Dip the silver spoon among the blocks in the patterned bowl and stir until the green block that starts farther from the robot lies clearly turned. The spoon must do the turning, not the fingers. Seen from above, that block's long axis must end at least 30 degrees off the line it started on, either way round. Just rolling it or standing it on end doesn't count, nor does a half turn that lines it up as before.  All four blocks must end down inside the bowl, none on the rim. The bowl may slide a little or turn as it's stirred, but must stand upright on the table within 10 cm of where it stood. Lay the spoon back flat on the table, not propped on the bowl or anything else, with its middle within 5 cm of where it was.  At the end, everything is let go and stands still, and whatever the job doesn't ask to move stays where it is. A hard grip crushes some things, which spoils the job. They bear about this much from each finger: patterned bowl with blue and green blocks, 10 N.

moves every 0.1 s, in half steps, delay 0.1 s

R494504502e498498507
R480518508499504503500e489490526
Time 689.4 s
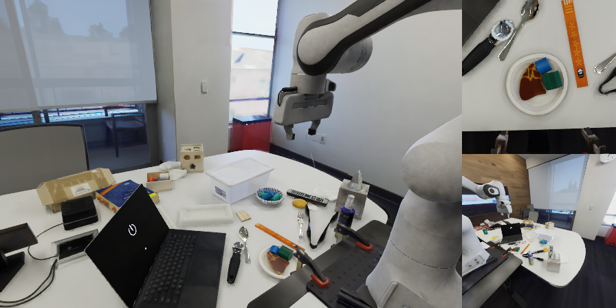C521 R551548415503600498581499559078e618459325

R458540514498510505500e477478556
R433570520497518508500e457468592
R410604523492524507500e431460631
R396636524490532506500e399460658
R393662523491538504500e369470675
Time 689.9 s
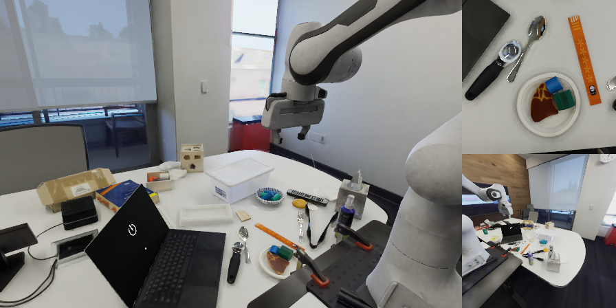C521 R542555417497600501585502552078e614457333

R397680522492542501500e339486676
R407690520497544499500e319508667
R421692518500544496500e305530648
R438690516506542493500e301550627
R453680512510540494500e307566600
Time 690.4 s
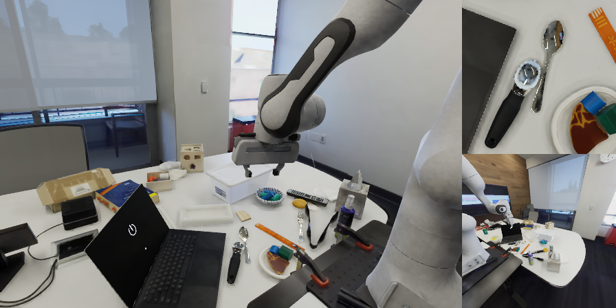C521 R526585419494600502596505529078e590455359

R470662510514534492500e320576572
R483636511517530493500e344576547
R493606514515522494500e376568528
R497572514511516496500e413552515
R497542514506510498500e447532508
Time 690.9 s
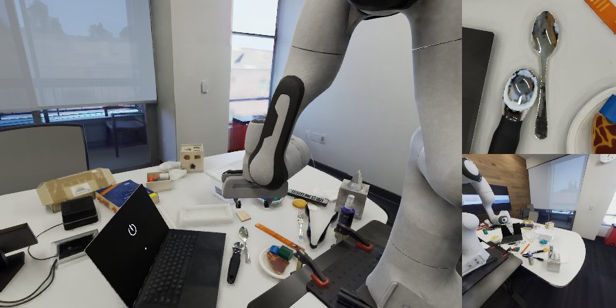C521 R521610419498599511599501511078e563465371

R496520512504508499500
R497508510
R498506507
R500508506
R501508504
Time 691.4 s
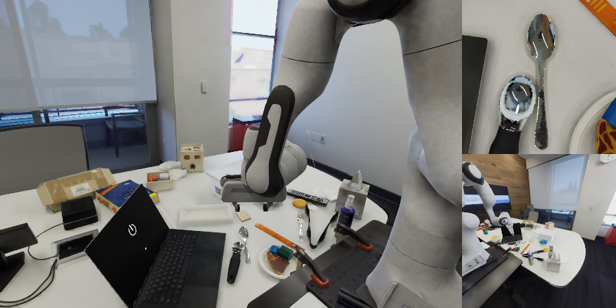C521 R521613420499599513600500507078e558469371

R501508504
R501508504
R501508504
R501506502
hold
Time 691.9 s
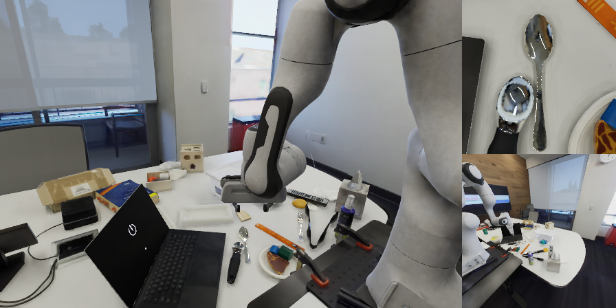C521 R521614421499599514600500507078e557469371

hold
hold
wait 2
R498512527501500502477
R495526553503500501477
R494538571503500501491
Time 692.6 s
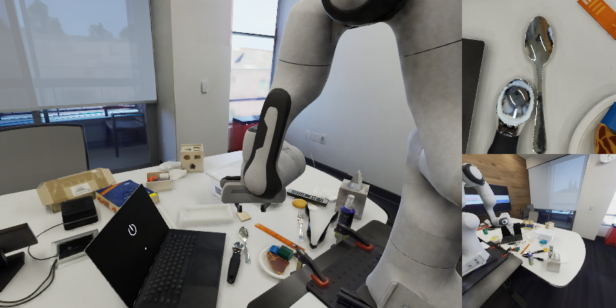C521 R521615422499599514600500507054e556470372

R494554582502500499509
R490564584
R488566578503498501500
R484570573
R484574569
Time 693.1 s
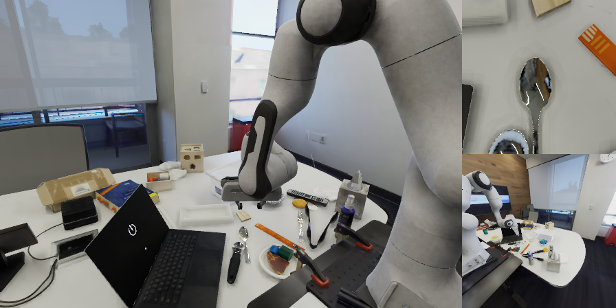C521 R521622437500599517600499507055e551478382

R485574564501498502500
R485580560
R484584558501498502500
R484584552
R484590541
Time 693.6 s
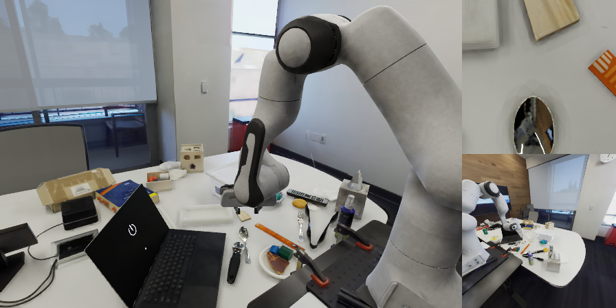C521 R520636448500598519600498507055e546491392

R487592531
R485588523
R487568516
R487556511
R487546510
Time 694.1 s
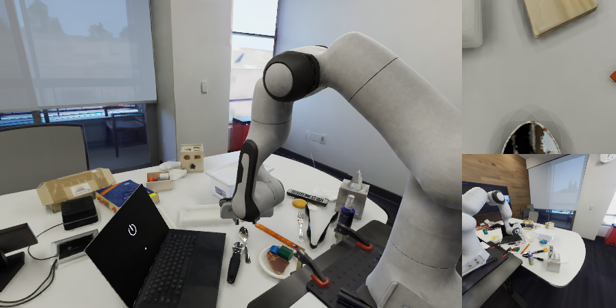C521 R520651452501598519600497508055e542505399

R486538508
R488532507
R488524507
R489520504500500506500
R489518504500500506500
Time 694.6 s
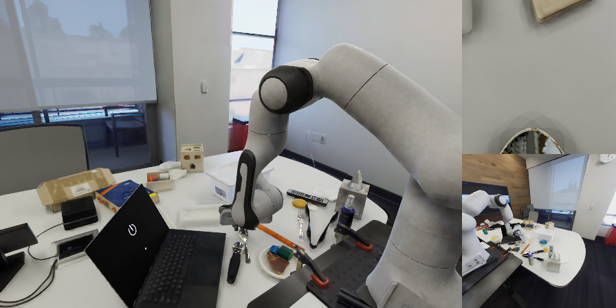C521 R520658453501598519600497508055e540512401

R489518504498502505500
R488520503498502505500
R488520503498502505500
R488514503498502505500
R489510504498502505500
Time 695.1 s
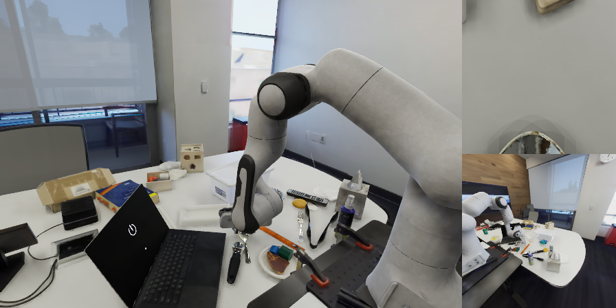C521 R520661453501598520600497509055e540515401

R489504504498502505500
R489500504498502505500
R488498503498502505500
R490498502498502505500
R492498501498502505500
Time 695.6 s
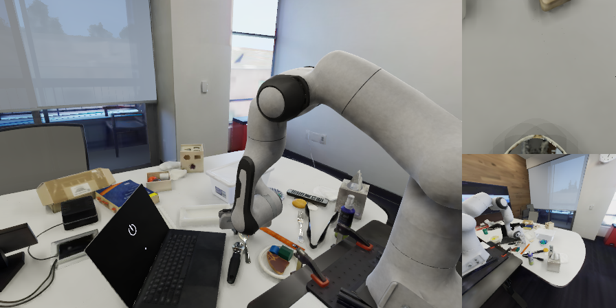C521 R519662453501598520600498509055e540517402

R494498502
hold
hold
hold
R499498496
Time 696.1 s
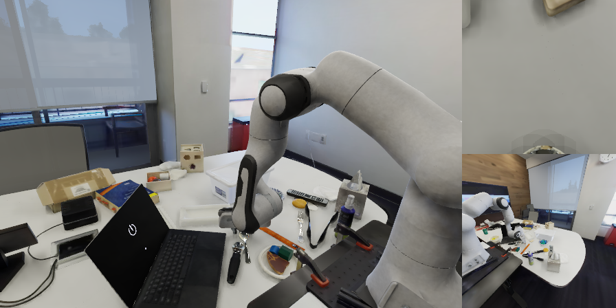C521 R518662454499598519600500508055e541517404

R499498496
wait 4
R503498497
R506500493
R506500493500500500460
R506500493500500500460
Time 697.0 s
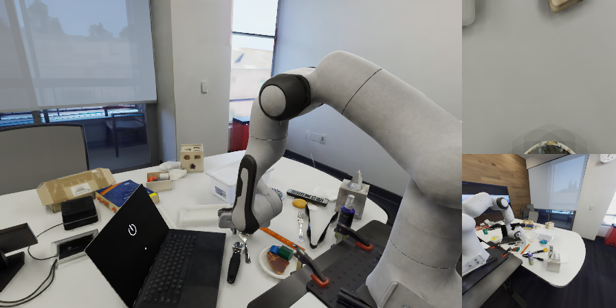C521 R518662453498598519600500508046e541517404

R507500495500500500462
R507500495500500500464
R507500495500500500464
R505500496500500500464
R501490525499486498490
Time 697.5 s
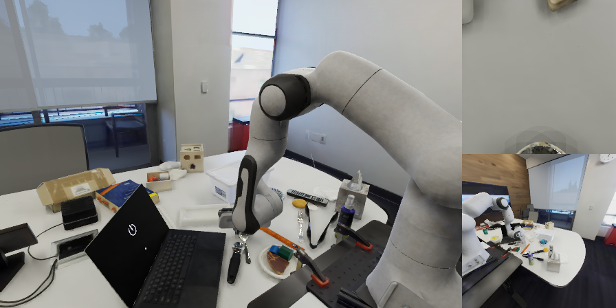C521 R518662453498598519600500508036e542517404

R500482554499474498490
R500480560499474498490
R499482584499468498490
R495490595497460499490
R491494575496466500490
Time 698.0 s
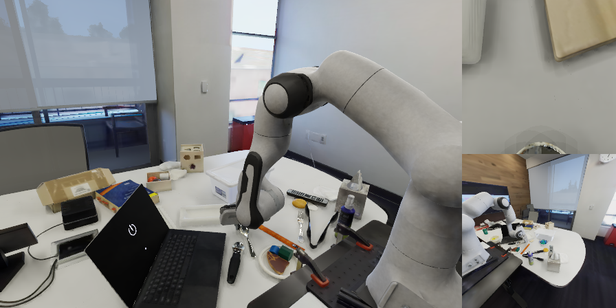C521 R519661460496598520598499522036e545516407

R491502553496480500490
R492508529497490499490
R489512511497492499514
R487514505497494499513
R490512506497494499513
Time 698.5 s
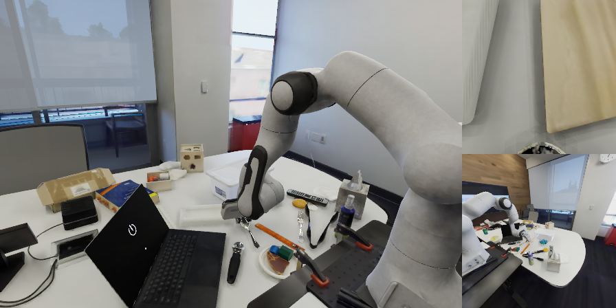C521 R519659467494598519595500531036e551516412

R493512509
R494512511
R496510510
R497508510
R508502477
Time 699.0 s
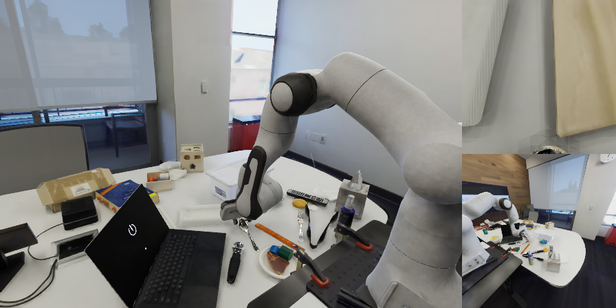C521 R518660467494598518594500534049e551517412

R518494448
R527492421500500500479
R532488408503502501479
R528484420502502499494
R535486419499504496508
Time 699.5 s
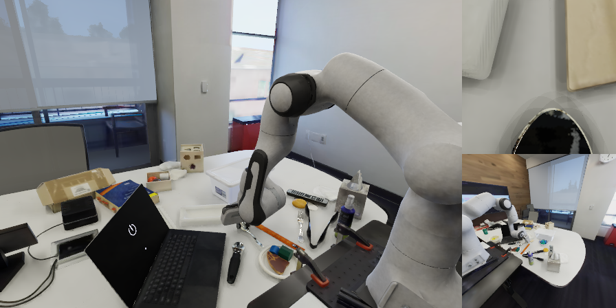C521 R519662461492598518593501536028e550517412

R537488430499506496508
R534484439501508497505
R528478452504508499500
R526474462504508499500
R521472472504508499500
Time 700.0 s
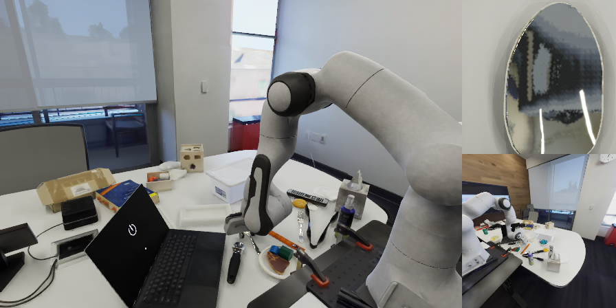C521 R522664451493599515593501537035e548517410

R517476483504508499500
R516482487504510499500
R515482490504510499500
R515488490504508499500
R515494490504508499500
R515496490504508499500
R515496490504508499500
R515496490504508499500
R515496490504508499500
R515496490504508499500
R515496490504506499500
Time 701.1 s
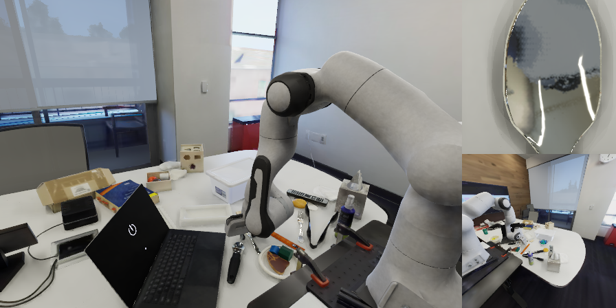C521 R523664449493598516593501536035e547517409

R512496491
R507496495
hold
R499496503
R497496503
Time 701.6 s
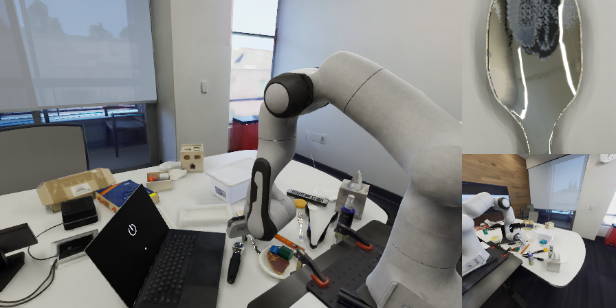C521 R525664447494598518594500534035e545517407

R497496503
R497496503
R497496503
R497496503
R497496503
R497496503
R497496503
R505496485500496500496
R515498466500492500500
R515500466500492500493
R513502469500492500500
R507502480499494498471
R504500488499494498475
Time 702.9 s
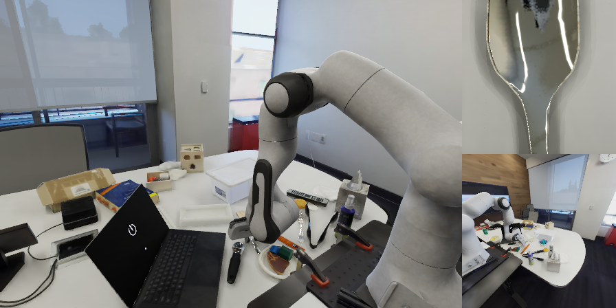C521 R526664444493598518594500534017e545516407

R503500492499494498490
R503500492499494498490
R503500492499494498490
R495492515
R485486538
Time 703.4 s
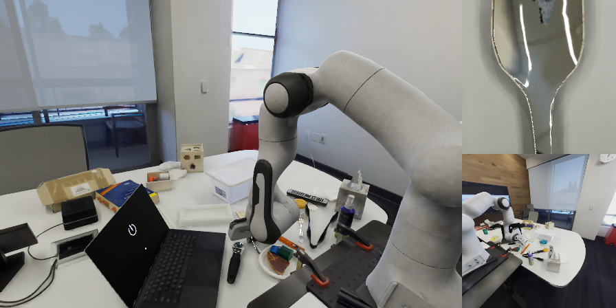C521 R526664444493598518593500536010e545516407

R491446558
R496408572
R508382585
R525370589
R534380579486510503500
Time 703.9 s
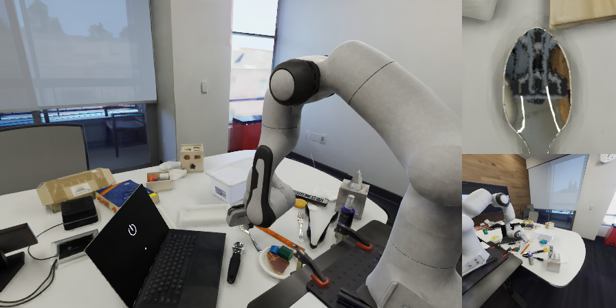C521 R524653455493598519593499537000e550508408

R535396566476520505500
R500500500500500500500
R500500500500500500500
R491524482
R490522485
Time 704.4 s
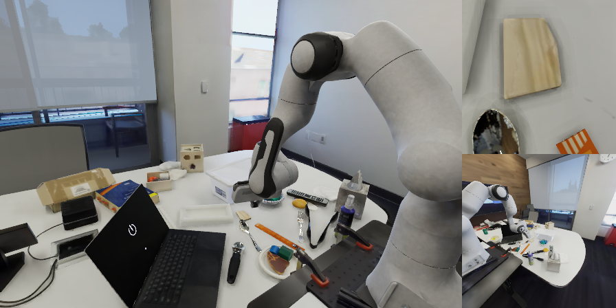C521 R529639464493599516595501532000e561496410

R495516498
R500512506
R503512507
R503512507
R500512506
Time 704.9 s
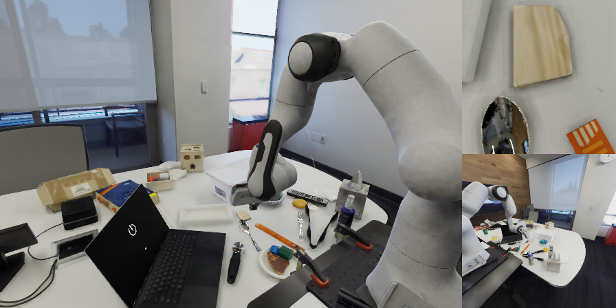C521 R528640462494599515595501532000e559497409

R498510505
R495508504
R496504506
R496502506
R498500505
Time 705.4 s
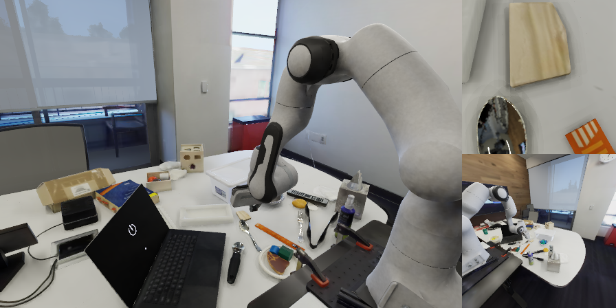C521 R528642463494599516595501532000e559498410

hold
hold
hold
hold
R499510470499498498532
R499522442499494498532
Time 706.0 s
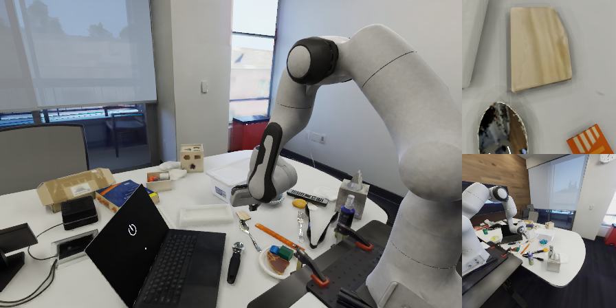C521 R527642463494598516595501532003e558498409

R499530416499492498524
R501524426499492498500
R503538432
R506548444
R506556450502498499500
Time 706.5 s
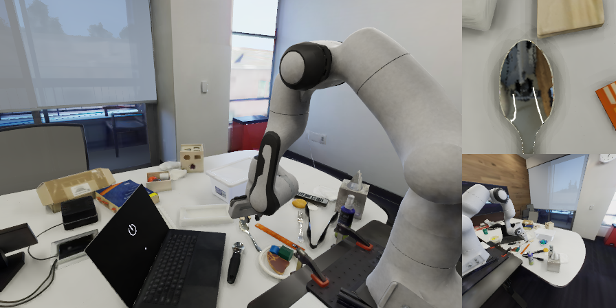C521 R526648452494599515593500536030e554502408

R508548460
R507548474
R504542490
R501538502
R498534507
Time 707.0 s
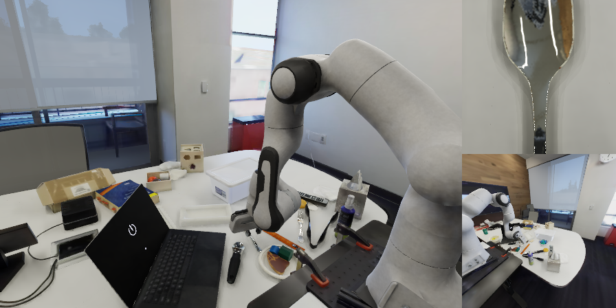C521 R527657445494599514593500538030e549509408

R497530508
R496524506
R498520505
R498518505
R498518505
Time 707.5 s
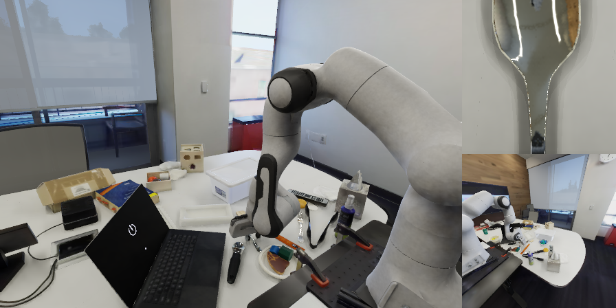C521 R527663446494599514593500538030e548514409

R498518505
R497514503
R497508503
R500500500500500500500
hold
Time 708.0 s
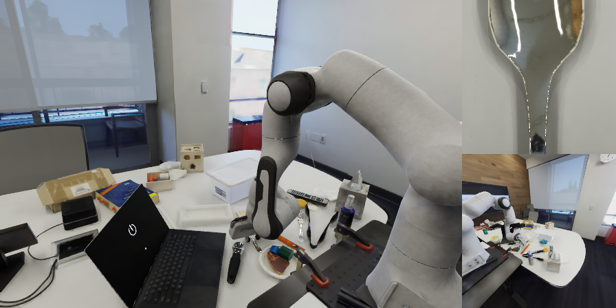C521 R527664446494599514593500538030e548516409

hold
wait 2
R500498500503498501500
R500498500503498501469
R500498500503498501469
R500498500503498501485
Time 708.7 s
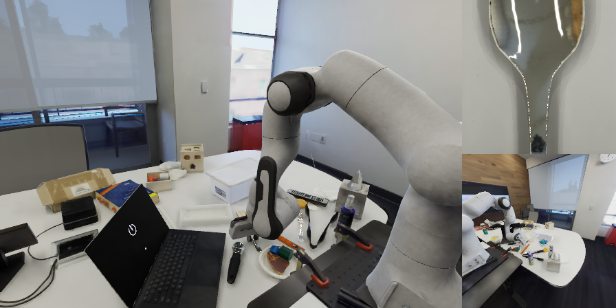C521 R527664446494599515593500538012e548516409

R500498500502498499490
R502498499502498499490
R501500497502500499490
hold
hold
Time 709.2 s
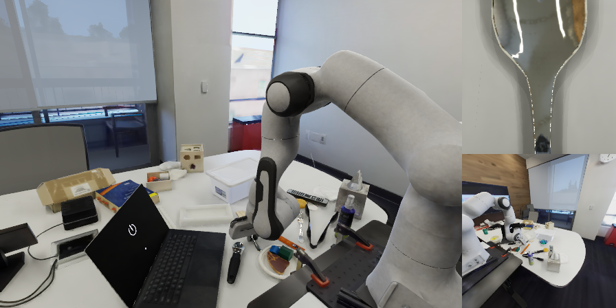C521 R527664446494599516592500539010e547516409

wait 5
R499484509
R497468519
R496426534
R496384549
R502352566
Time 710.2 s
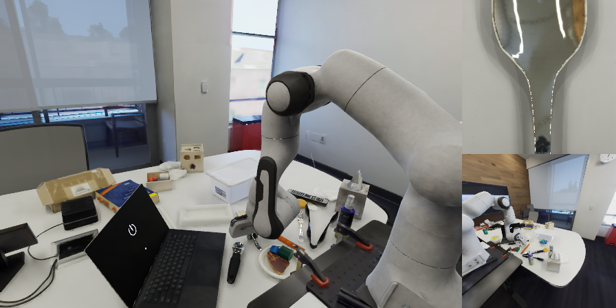C521 R527662448493598517592500538010e548514408

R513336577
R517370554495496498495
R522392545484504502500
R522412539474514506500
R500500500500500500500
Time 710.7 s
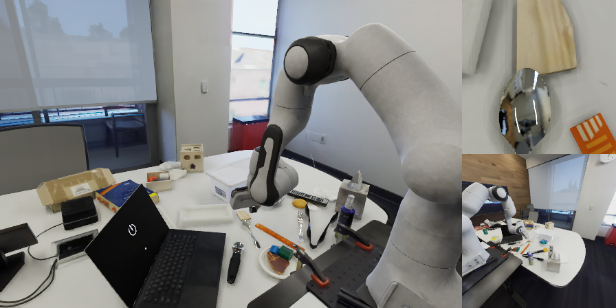C521 R528641461494599516595500532000e557498408

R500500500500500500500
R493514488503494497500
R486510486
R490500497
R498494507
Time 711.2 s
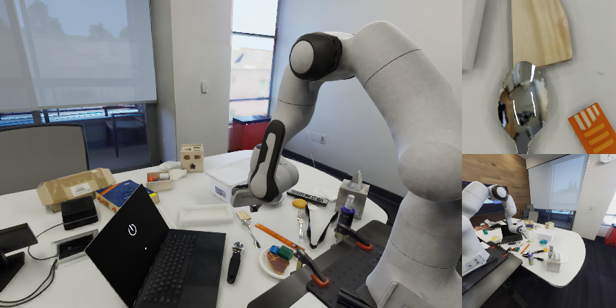C521 R528641460494599513595501530000e560496409

R503492512
R503492512
R499492509
R497492508
R496494506
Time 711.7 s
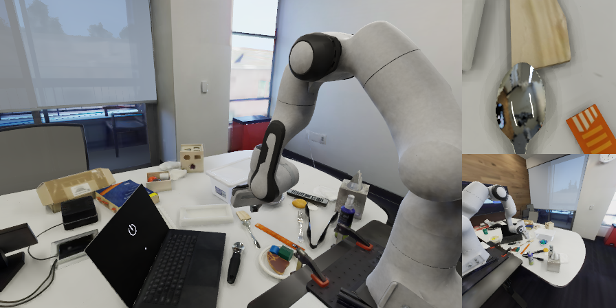C521 R528641460494599514595501531000e560496409

R497494503
R501496502
hold
hold
hold
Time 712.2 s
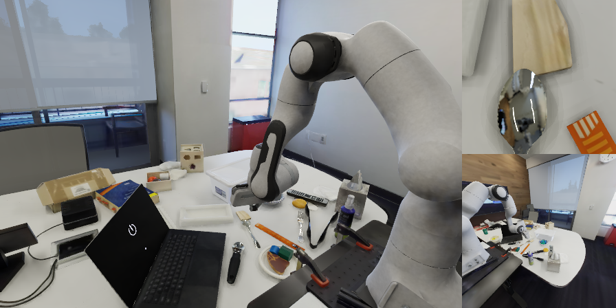C521 R528640461494599515595501531000e560496409

R499498496
R499498496
R499498496
R499498496
R499498496
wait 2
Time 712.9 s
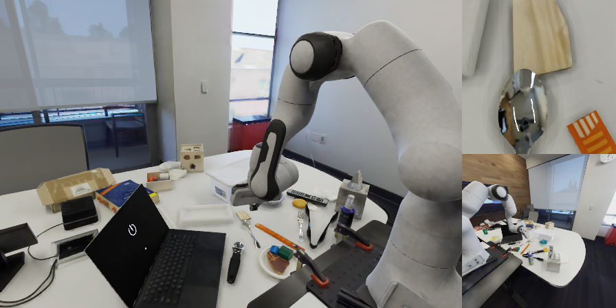C521 R528640461494599514595501531000e560496409

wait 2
R494526485510502503532
R485552474517502504532
R485552474517500504524
R487576477516500502500
R491586488515500500500
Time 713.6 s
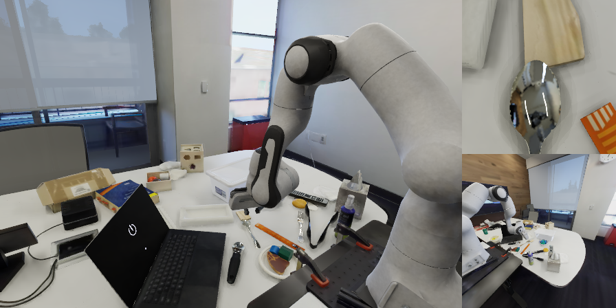C521 R526643457492598518595502531033e556499408

R497578503515502500500
R497576514513502501500
R495568521511500500500
R496562523511500500500
R497554525509502501500
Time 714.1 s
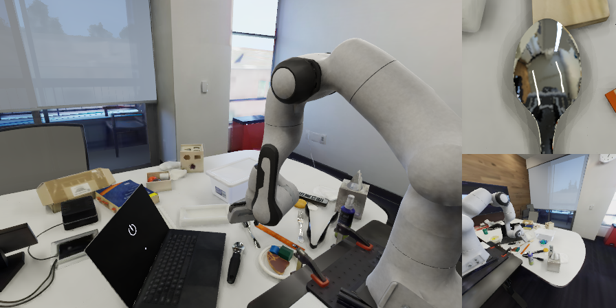C521 R525654454492598520595501531031e549508408

R496540523509502501500
R497536520509502501500
R497534519509500501500
R498536518509500501500
R498536516509500501500
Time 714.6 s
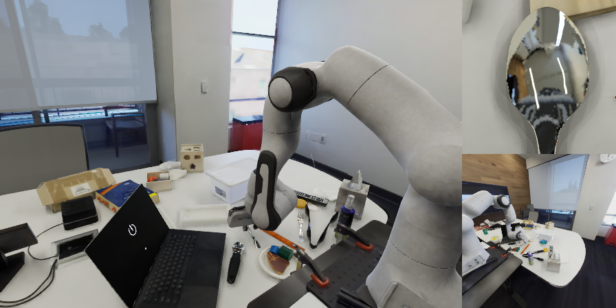C521 R525659455492598520595501531031e548513409

R498536516509502501500
R498536516509502501500
R498530516509502501500
R498526516509500501500
R498522516509500501500
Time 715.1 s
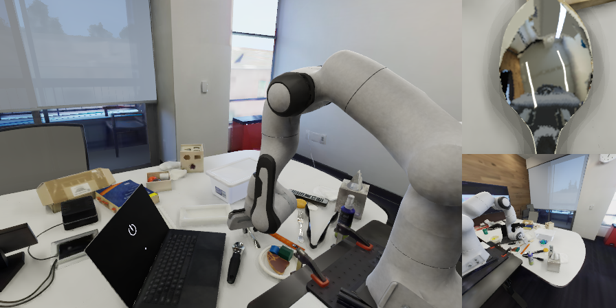C521 R525662455493598520595501531031e548516409

R498518516509500501500
R497518514509500501500
R497518514509500501500
R498518512509500501500
R499514509506498500500
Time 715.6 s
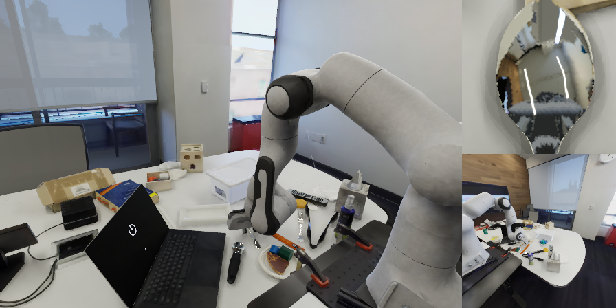C521 R525663456492597523595501530031e547517409

R500508504
R501502504
R501500504
R501500504
R501500504
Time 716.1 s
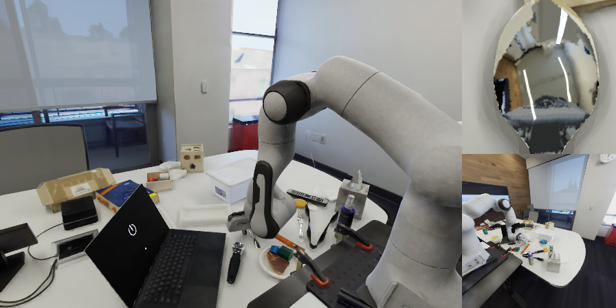C521 R525664456492597525595500530031e545520408

R501500504
R501500504
R501500504
R501500504
R501500504
R501500504
R501500504
R501500504
R501500504500500500469
R501500504500500500469
R500494500498500501484
R499496496498500501491
R500496496498500501491
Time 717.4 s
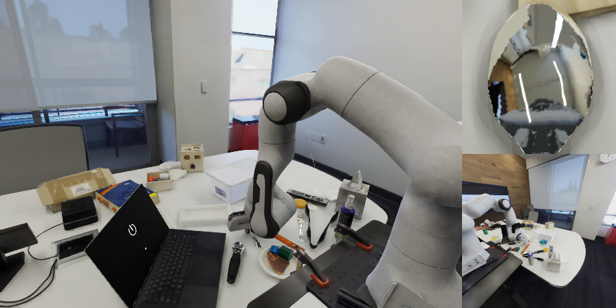C521 R525664457492596525595500530009e545520408

R500496496498500501491
R500496496
R500496496
R500496496
R500496496
R500496496
R500496496
R500496496
R500496496
R500496496
R500496496
R502496495
R502496495
R502496495
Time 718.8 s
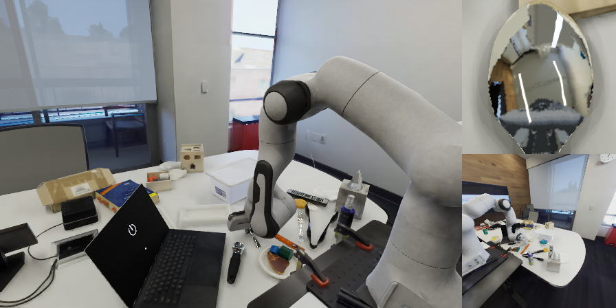C521 R525664457492596525595500530009e546520409

R502496495
R502496495
R503496497
R502496499
R501496502
R499496503
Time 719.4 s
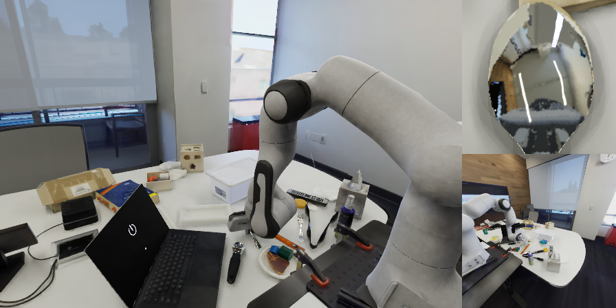C521 R526664456492597524595500530009e546519409

R499496503
R499498503
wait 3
R501496502
R501490502
R501482502
R503476501
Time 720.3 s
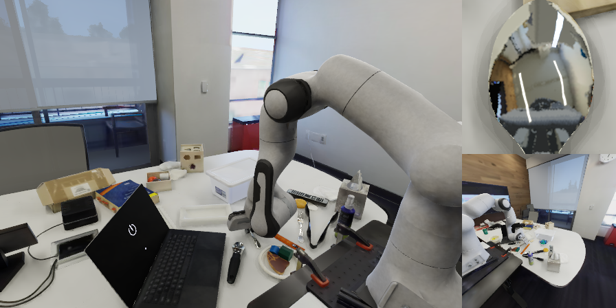C521 R525663456492597525595500531009e546518409

R503470501
R504468500
R504476500
R506486500
R506494498
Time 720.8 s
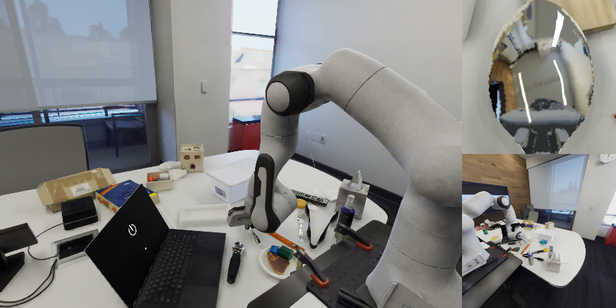C521 R525658457491596525595501530009e547515408

R504500500
R504502500
hold
hold
hold
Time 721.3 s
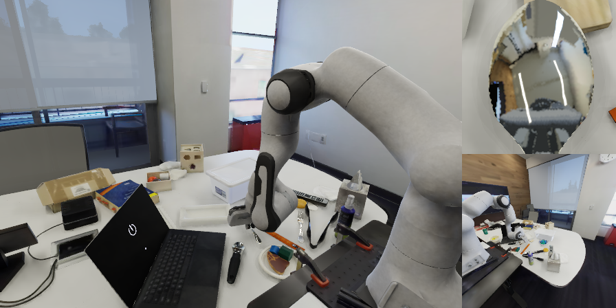C521 R525658456492597524595501530009e547514408

hold
hold
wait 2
R501488504496502500491
R506476509491506499491
R510458513485510500491
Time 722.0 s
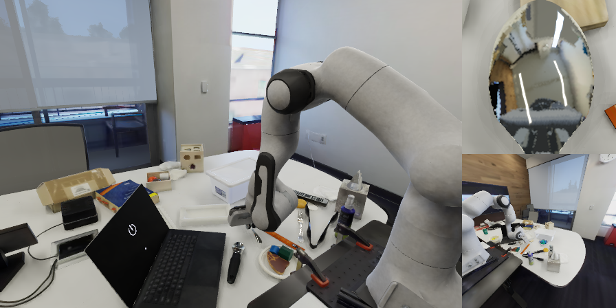C521 R526658457493597524595500530009e548513408

R514442518479516502491
R516436519469524504491
R520436518462530502491
R521440520458534502491
R518446523458536502491
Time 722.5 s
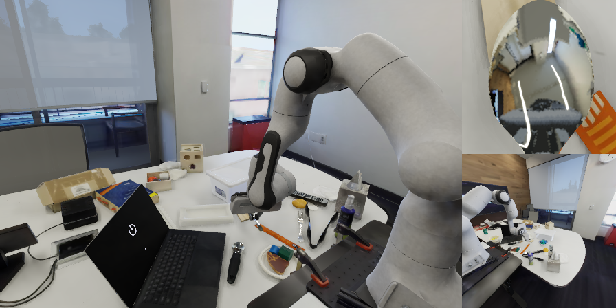C521 R530649460498600508598501518009e560503413

R514452529460538501491
R509460533460542503491
R505466535462544502491
R501470536462546502491
R501470540463548500491
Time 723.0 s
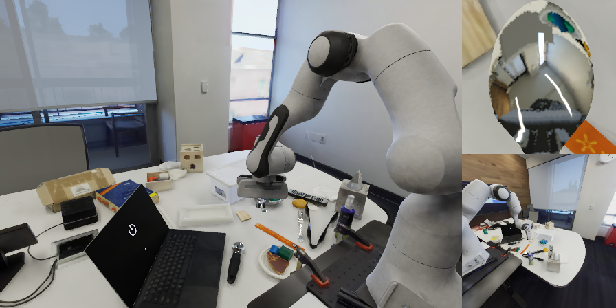C521 R537639465500598482600499496009e574496416

R502470544465550499491
R502472549468552500491
R501474551468554500491
R502480555470558501491
R504486559472558500491
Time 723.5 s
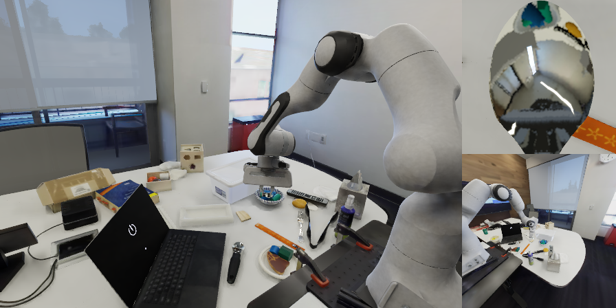C521 R542630472497593462595490470009e580496418

R506492564477560501491
R508496568477560503491
R507498571482562503491
R508498574483562507491
R509498576486562508491
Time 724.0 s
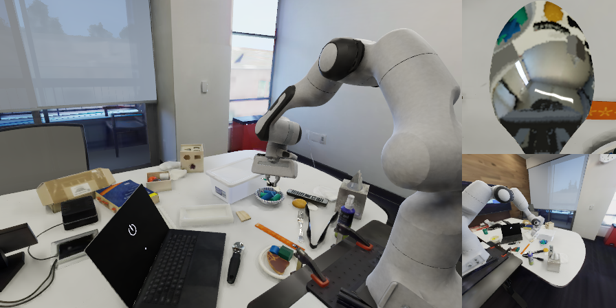C521 R548624482485587453579482442009e585499421

R509498578489564511491
R510500580493564514491
R513500581496562517491
R513502581499562520491
R512504584502562521491
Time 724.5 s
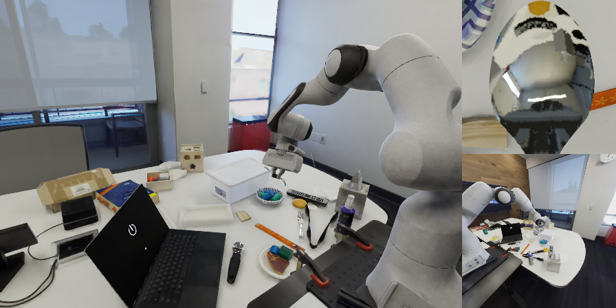C521 R554620495466584458555482418009e591502423

R511510586503562525491
R509514587507560527491
R507518588508558531491
R507520588509558533491
R507524588508556538491
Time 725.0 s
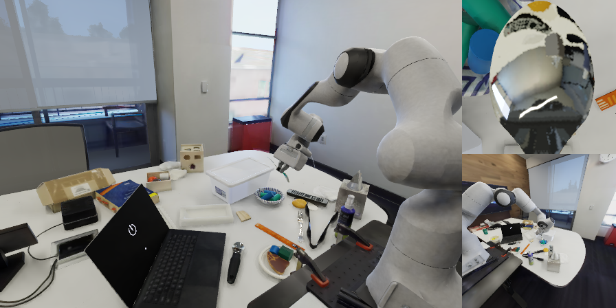C521 R559618507444579476527490404009e598504425

R507528588509554539491
R501526568508540531491
R499532563510536530491
R496532560510534530491
R494532561510532530491
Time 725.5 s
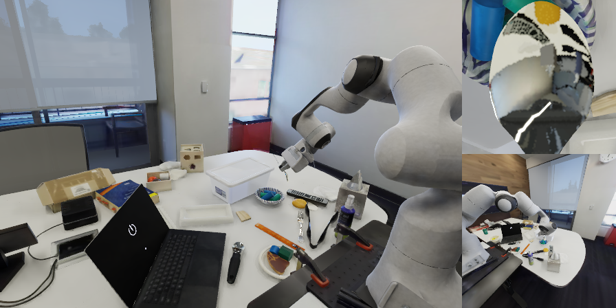C521 R563620517428569495503496400009e606510427

R497528551507526523491
R497528546506524521491
R495528543506524521491
R495526541506522521491
R494528539506522521491
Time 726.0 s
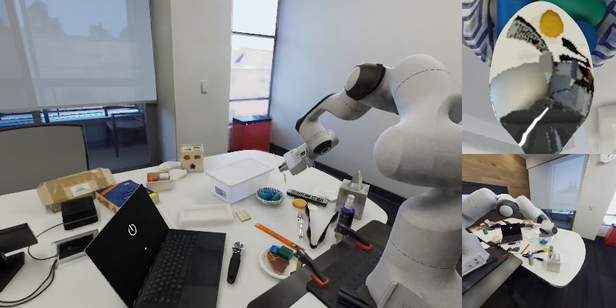C521 R563623522421561504493498400009e609516428

R497528540506522521491
R498530539508524520491
R500526537507522517491
R499522530505518513491
R498516527504514511491
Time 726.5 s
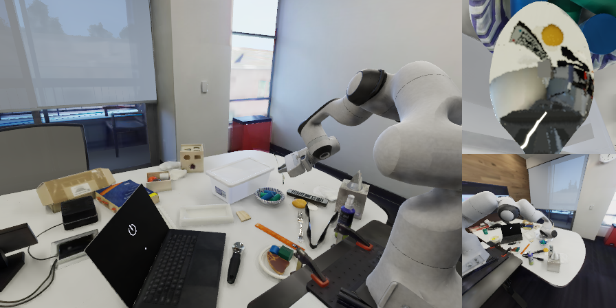C521 R563625524417555510487499401009e612520428

R497512525504514509491
R497512525504512509491
R498512522504512509491
R499514520503510507491
R501514513501506504491
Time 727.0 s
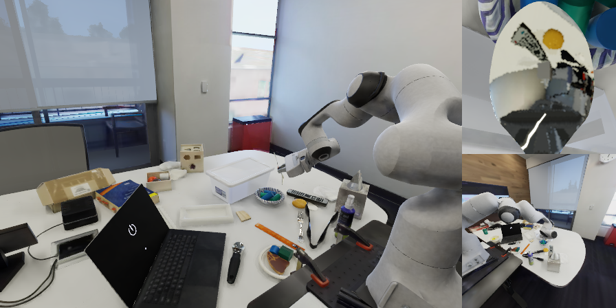C521 R562626526416552514483499401009e612522429

R500508506
R500502504
R498496501
R497494499
R497494499
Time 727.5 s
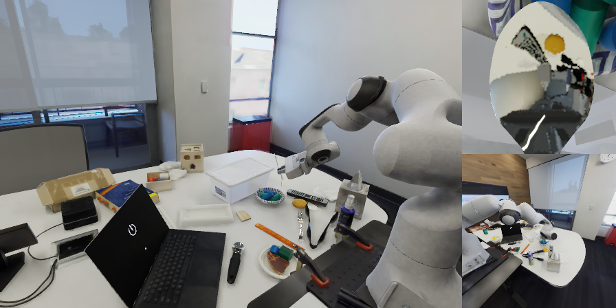C521 R563628528415551516481500402009e613525429

R499496496
R500498496
R500498496
R500498496
R500498496
R500498496
R496512491500498506491
R494526485501496514491
R494536485503496518491
R497544486504498520491
R500544496503500518491
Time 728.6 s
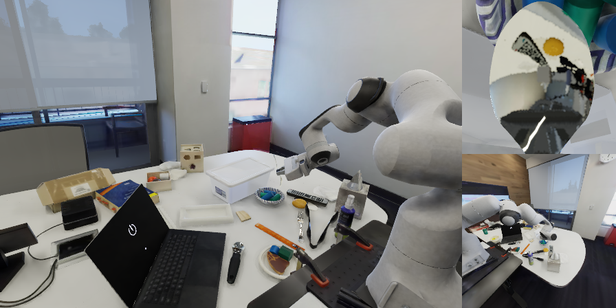C521 R561630526414548515483500402009e613527429

R500538504504500516491
R498530512503500512491
R497526514502500510491
R494524513504500509491
R492526512503500507491
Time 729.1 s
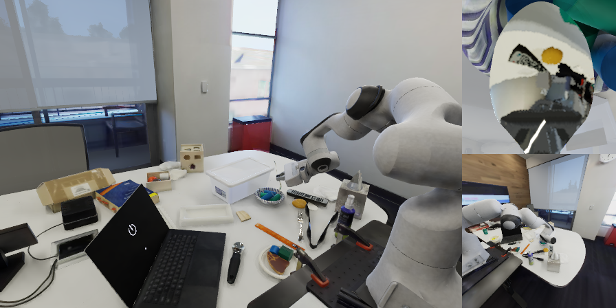C521 R561636525412545515483499402009e614532429

R488526509503500507491
R488526509502500506491
R490522506502500506491
R493520505502500506491
R496516501502508506491
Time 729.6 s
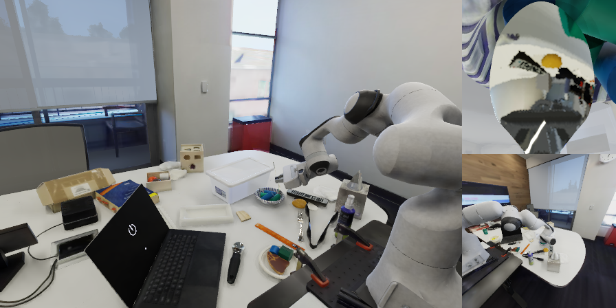C521 R560639525412544515483499402009e613536430

R497512497502516506491
R497510486502524506491
R495508472501526504491
R495504461500526504491
R495496455500526504491
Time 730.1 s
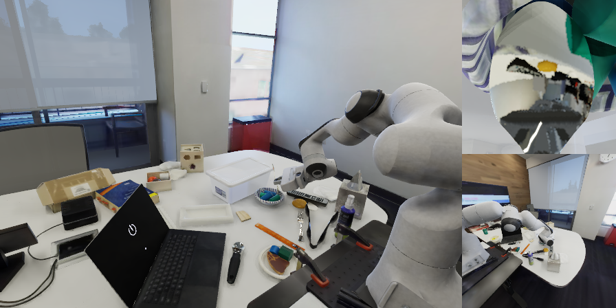C521 R559641525414543527471501404009e614535429

R492488454499526503491
R490486454499526503491
R487484456499524503491
R486486458499524503491
R484486461499524503491
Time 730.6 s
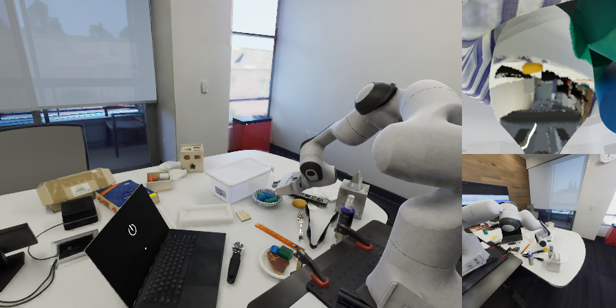C521 R557642519420543542454500411009e619531428

R483488464501524502491
R481488469501526502491
R478490472501526504491
R486490482501518504491
R494492491501510504491
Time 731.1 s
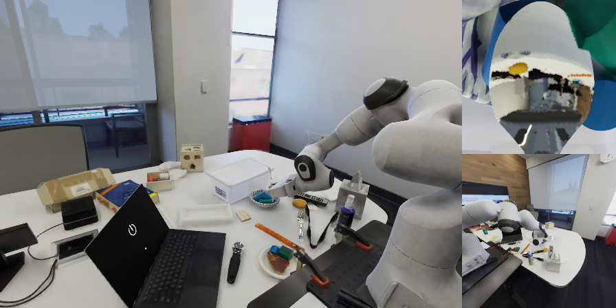C521 R553641513428544554440500420009e623530427

R504478500501506504491
R512460502501504504491
R513428501
R514400499
R513378495
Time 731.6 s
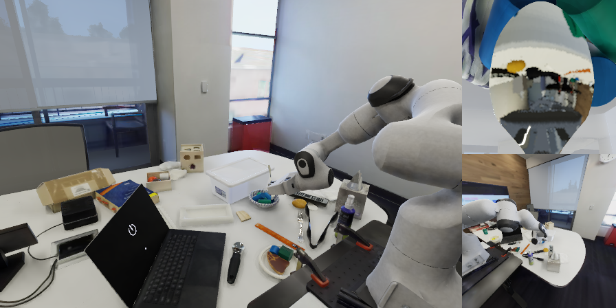C521 R552636512429543556437500422009e625527426

R512368493
R509400490
R507438486
R506472487
R504492490
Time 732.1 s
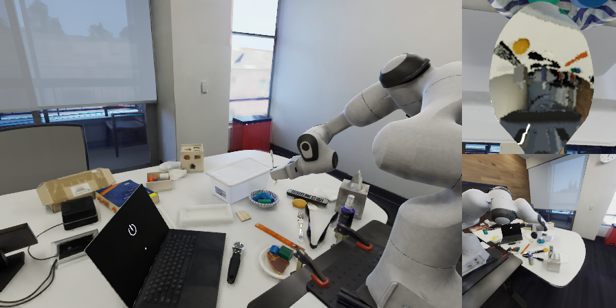C521 R553618513430543557438502422009e628515423

R506500493498502505491
R507498497498504505491
R507496502500504504491
R503494503
R497494503
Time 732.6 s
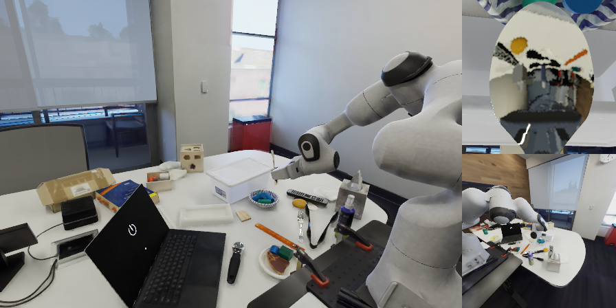C521 R554619511430543557437500422009e628513422

R494494502
R494496500
hold
hold
hold
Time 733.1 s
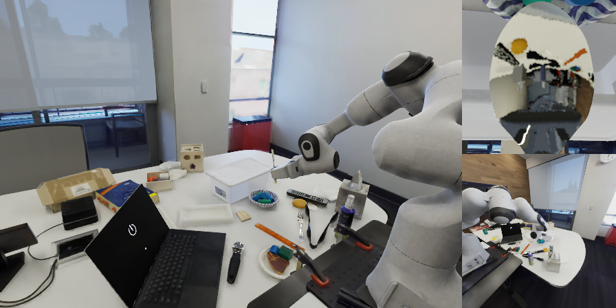C521 R553618512430542557437500422009e629513422

hold
R495502487504486490491
R488504470510474481491
R481506458514462471491
R478508451516456466491
R479508448517454461491
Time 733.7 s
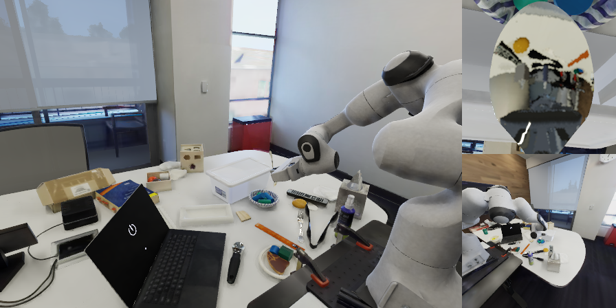C521 R552619508427544552445507417009e628513422

R481510447515454457491
R484510448516454455491
R485512450516452455491
R487512451517452457491
R488512453517454457491
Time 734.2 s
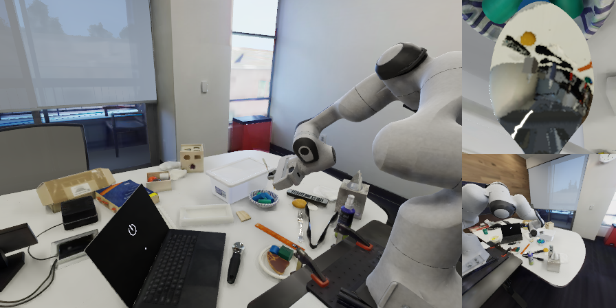C521 R546621499424554537473525407009e622507422

R490512452517454457491
R490512454519454456491
R490512454519454456491
R489512457519454456491
R490510459522454457491
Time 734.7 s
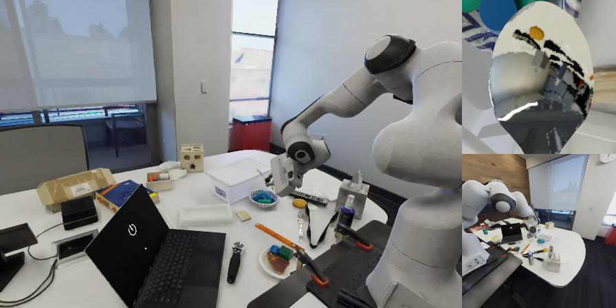C521 R542625489429567523505537407009e613502422

R490510459522454457491
R491508461522454457491
R492510462522454457491
R492508464522454457491
R490508465522454459491
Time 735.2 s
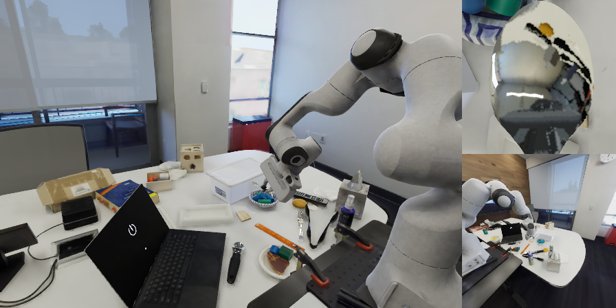C521 R539629479441580512538541417009e602498422

R490506465522454459491
R489506468522454459491
R490504470523454461491
R488504470523454461491
R486502471523454461491
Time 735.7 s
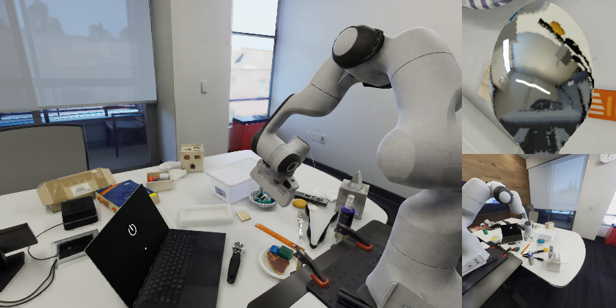C521 R536633470457590506568537437009e588496420

R484502472525456460491
R483502474526456462491
R479502474524458463491
R480502476525458464491
R478502477525458464491
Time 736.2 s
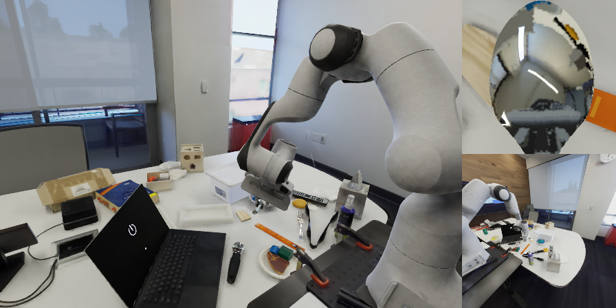C521 R533638462476597506590525463009e571495414

R476502477525456464491
R473504476525456464491
R466516468524462469491
R460530458522466474491
R456540455522472479491
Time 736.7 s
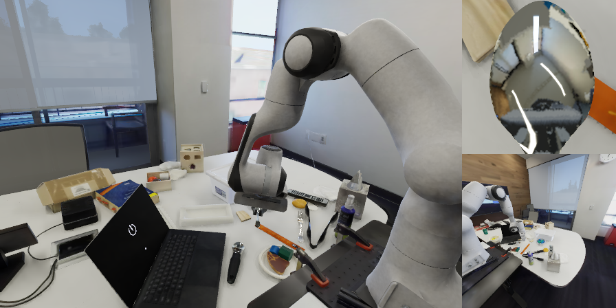C521 R531641453494599512599507490009e553496403

R463560465517480484491
R469568482514488492491
R473568498512492497491
R473556513511496500491
R468550521510498503491
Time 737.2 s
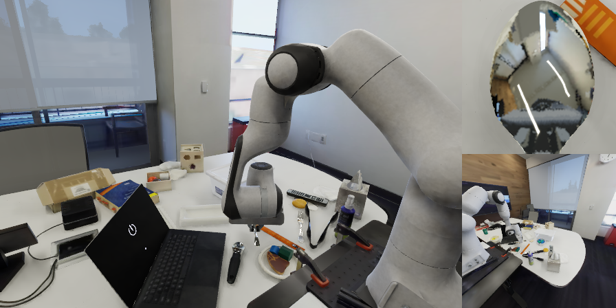C521 R529652442502599515600498500009e542504398

R465542527510498504491
R464536527511498506491
R465532525509498507491
R467528524509498505491
R468524523509498505491
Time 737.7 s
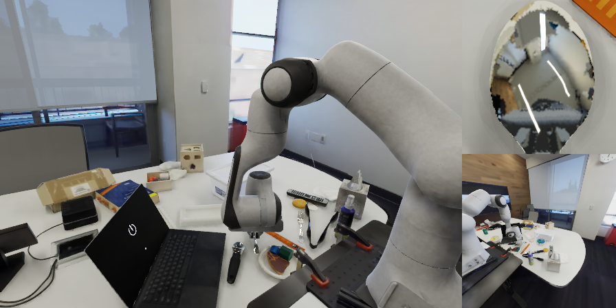C521 R529658442502599515600498500009e541511400

R468522523509498505491
R469524521509498505491
R469522521509498507491
R470518523511498506491
R470512523511498506491
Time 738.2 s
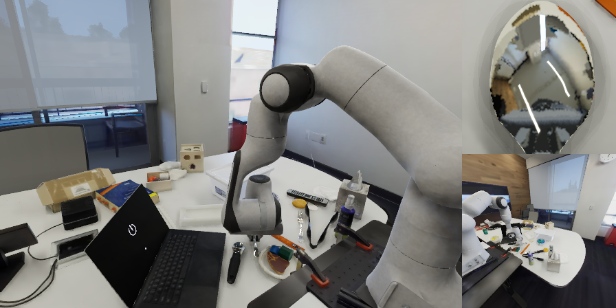C521 R529662442502599515600498499009e541514402

R468508523509498505491
R466504522509496505491
R466504522509496505491
R473504519508498503491
R484506513
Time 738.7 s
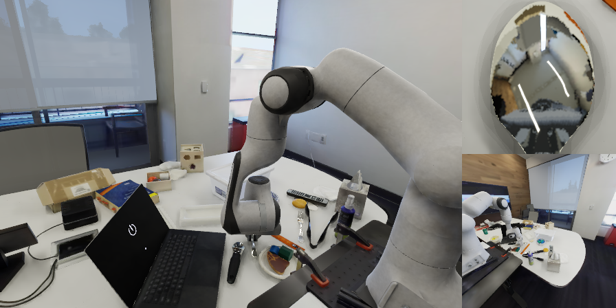C521 R526662444501598518600499500009e541515402

R493506505
hold
hold
R499496498
R500494500
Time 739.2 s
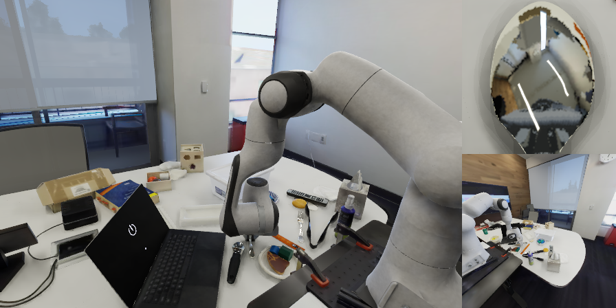C521 R525664445500598519600500500009e540517403

R503494501
R503494503
R505494502
R503496501
R501496497
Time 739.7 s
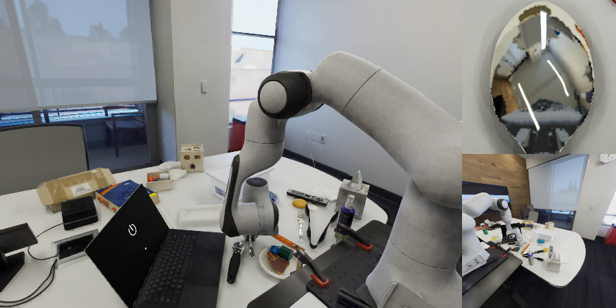C521 R525664445500598520600500500009e540517402

R499496498
R499496498498500501516
R499496498498500501516
R499496498498500501515
R501496497
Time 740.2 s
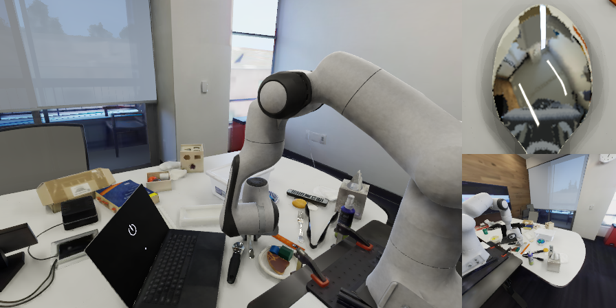C521 R525664445500598520600500500026e540517402

R501496497
R500498496
R502498495
R502498495
R502464495
R503428497
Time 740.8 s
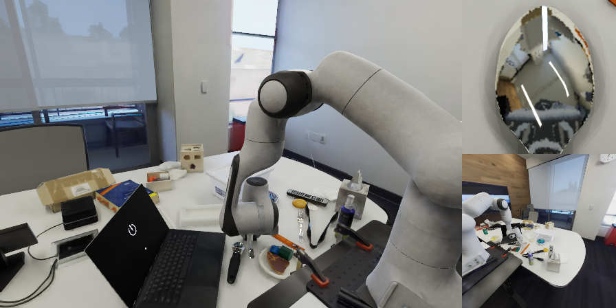C521 R525663445500598520600500500024e540515402

R501386497
R503356497
R504364494500500500520
R504384490500500500520
R507430486499502498510
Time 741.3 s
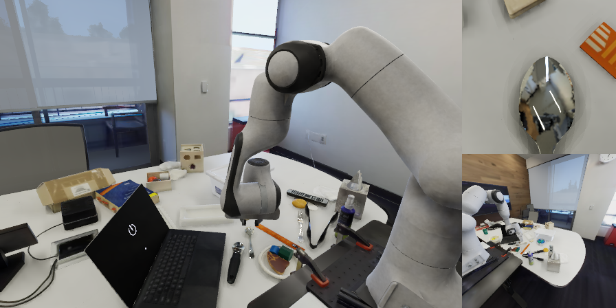C521 R524645446499598519600501501040e542501396

R508468488
R508494493
R506506498
R503508501
R501506504
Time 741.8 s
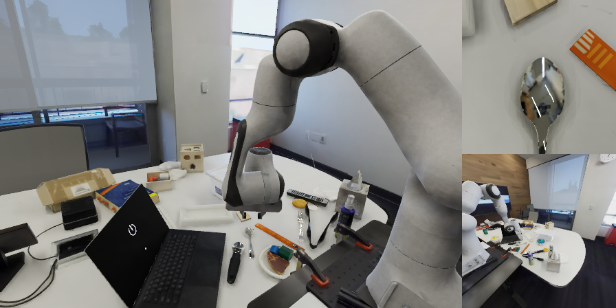C521 R525637444499598518600501501044e544492391

R500506504
R499506503
R498508501
R497508503
R498506505
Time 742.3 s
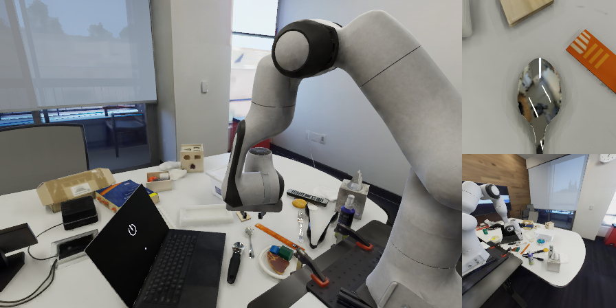C521 R525637444500598519600500500044e543493391

R497504508
R497502508
R496502506
R497502503
hold
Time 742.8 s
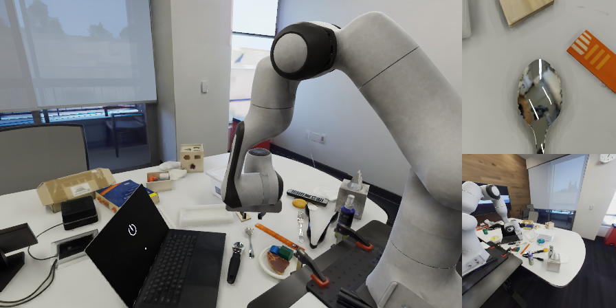C521 R525638445500598519600500500044e543494391

hold
hold
hold
hold
hold
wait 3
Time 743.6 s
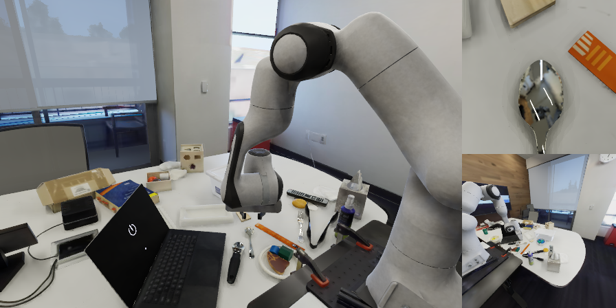C521 R525638445500598519600500500044e543494391

hold
hold
hold
hold
hold
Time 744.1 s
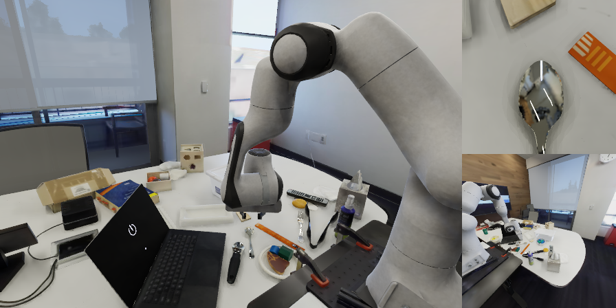C521 R525638445500598519600500500044e543494391

done
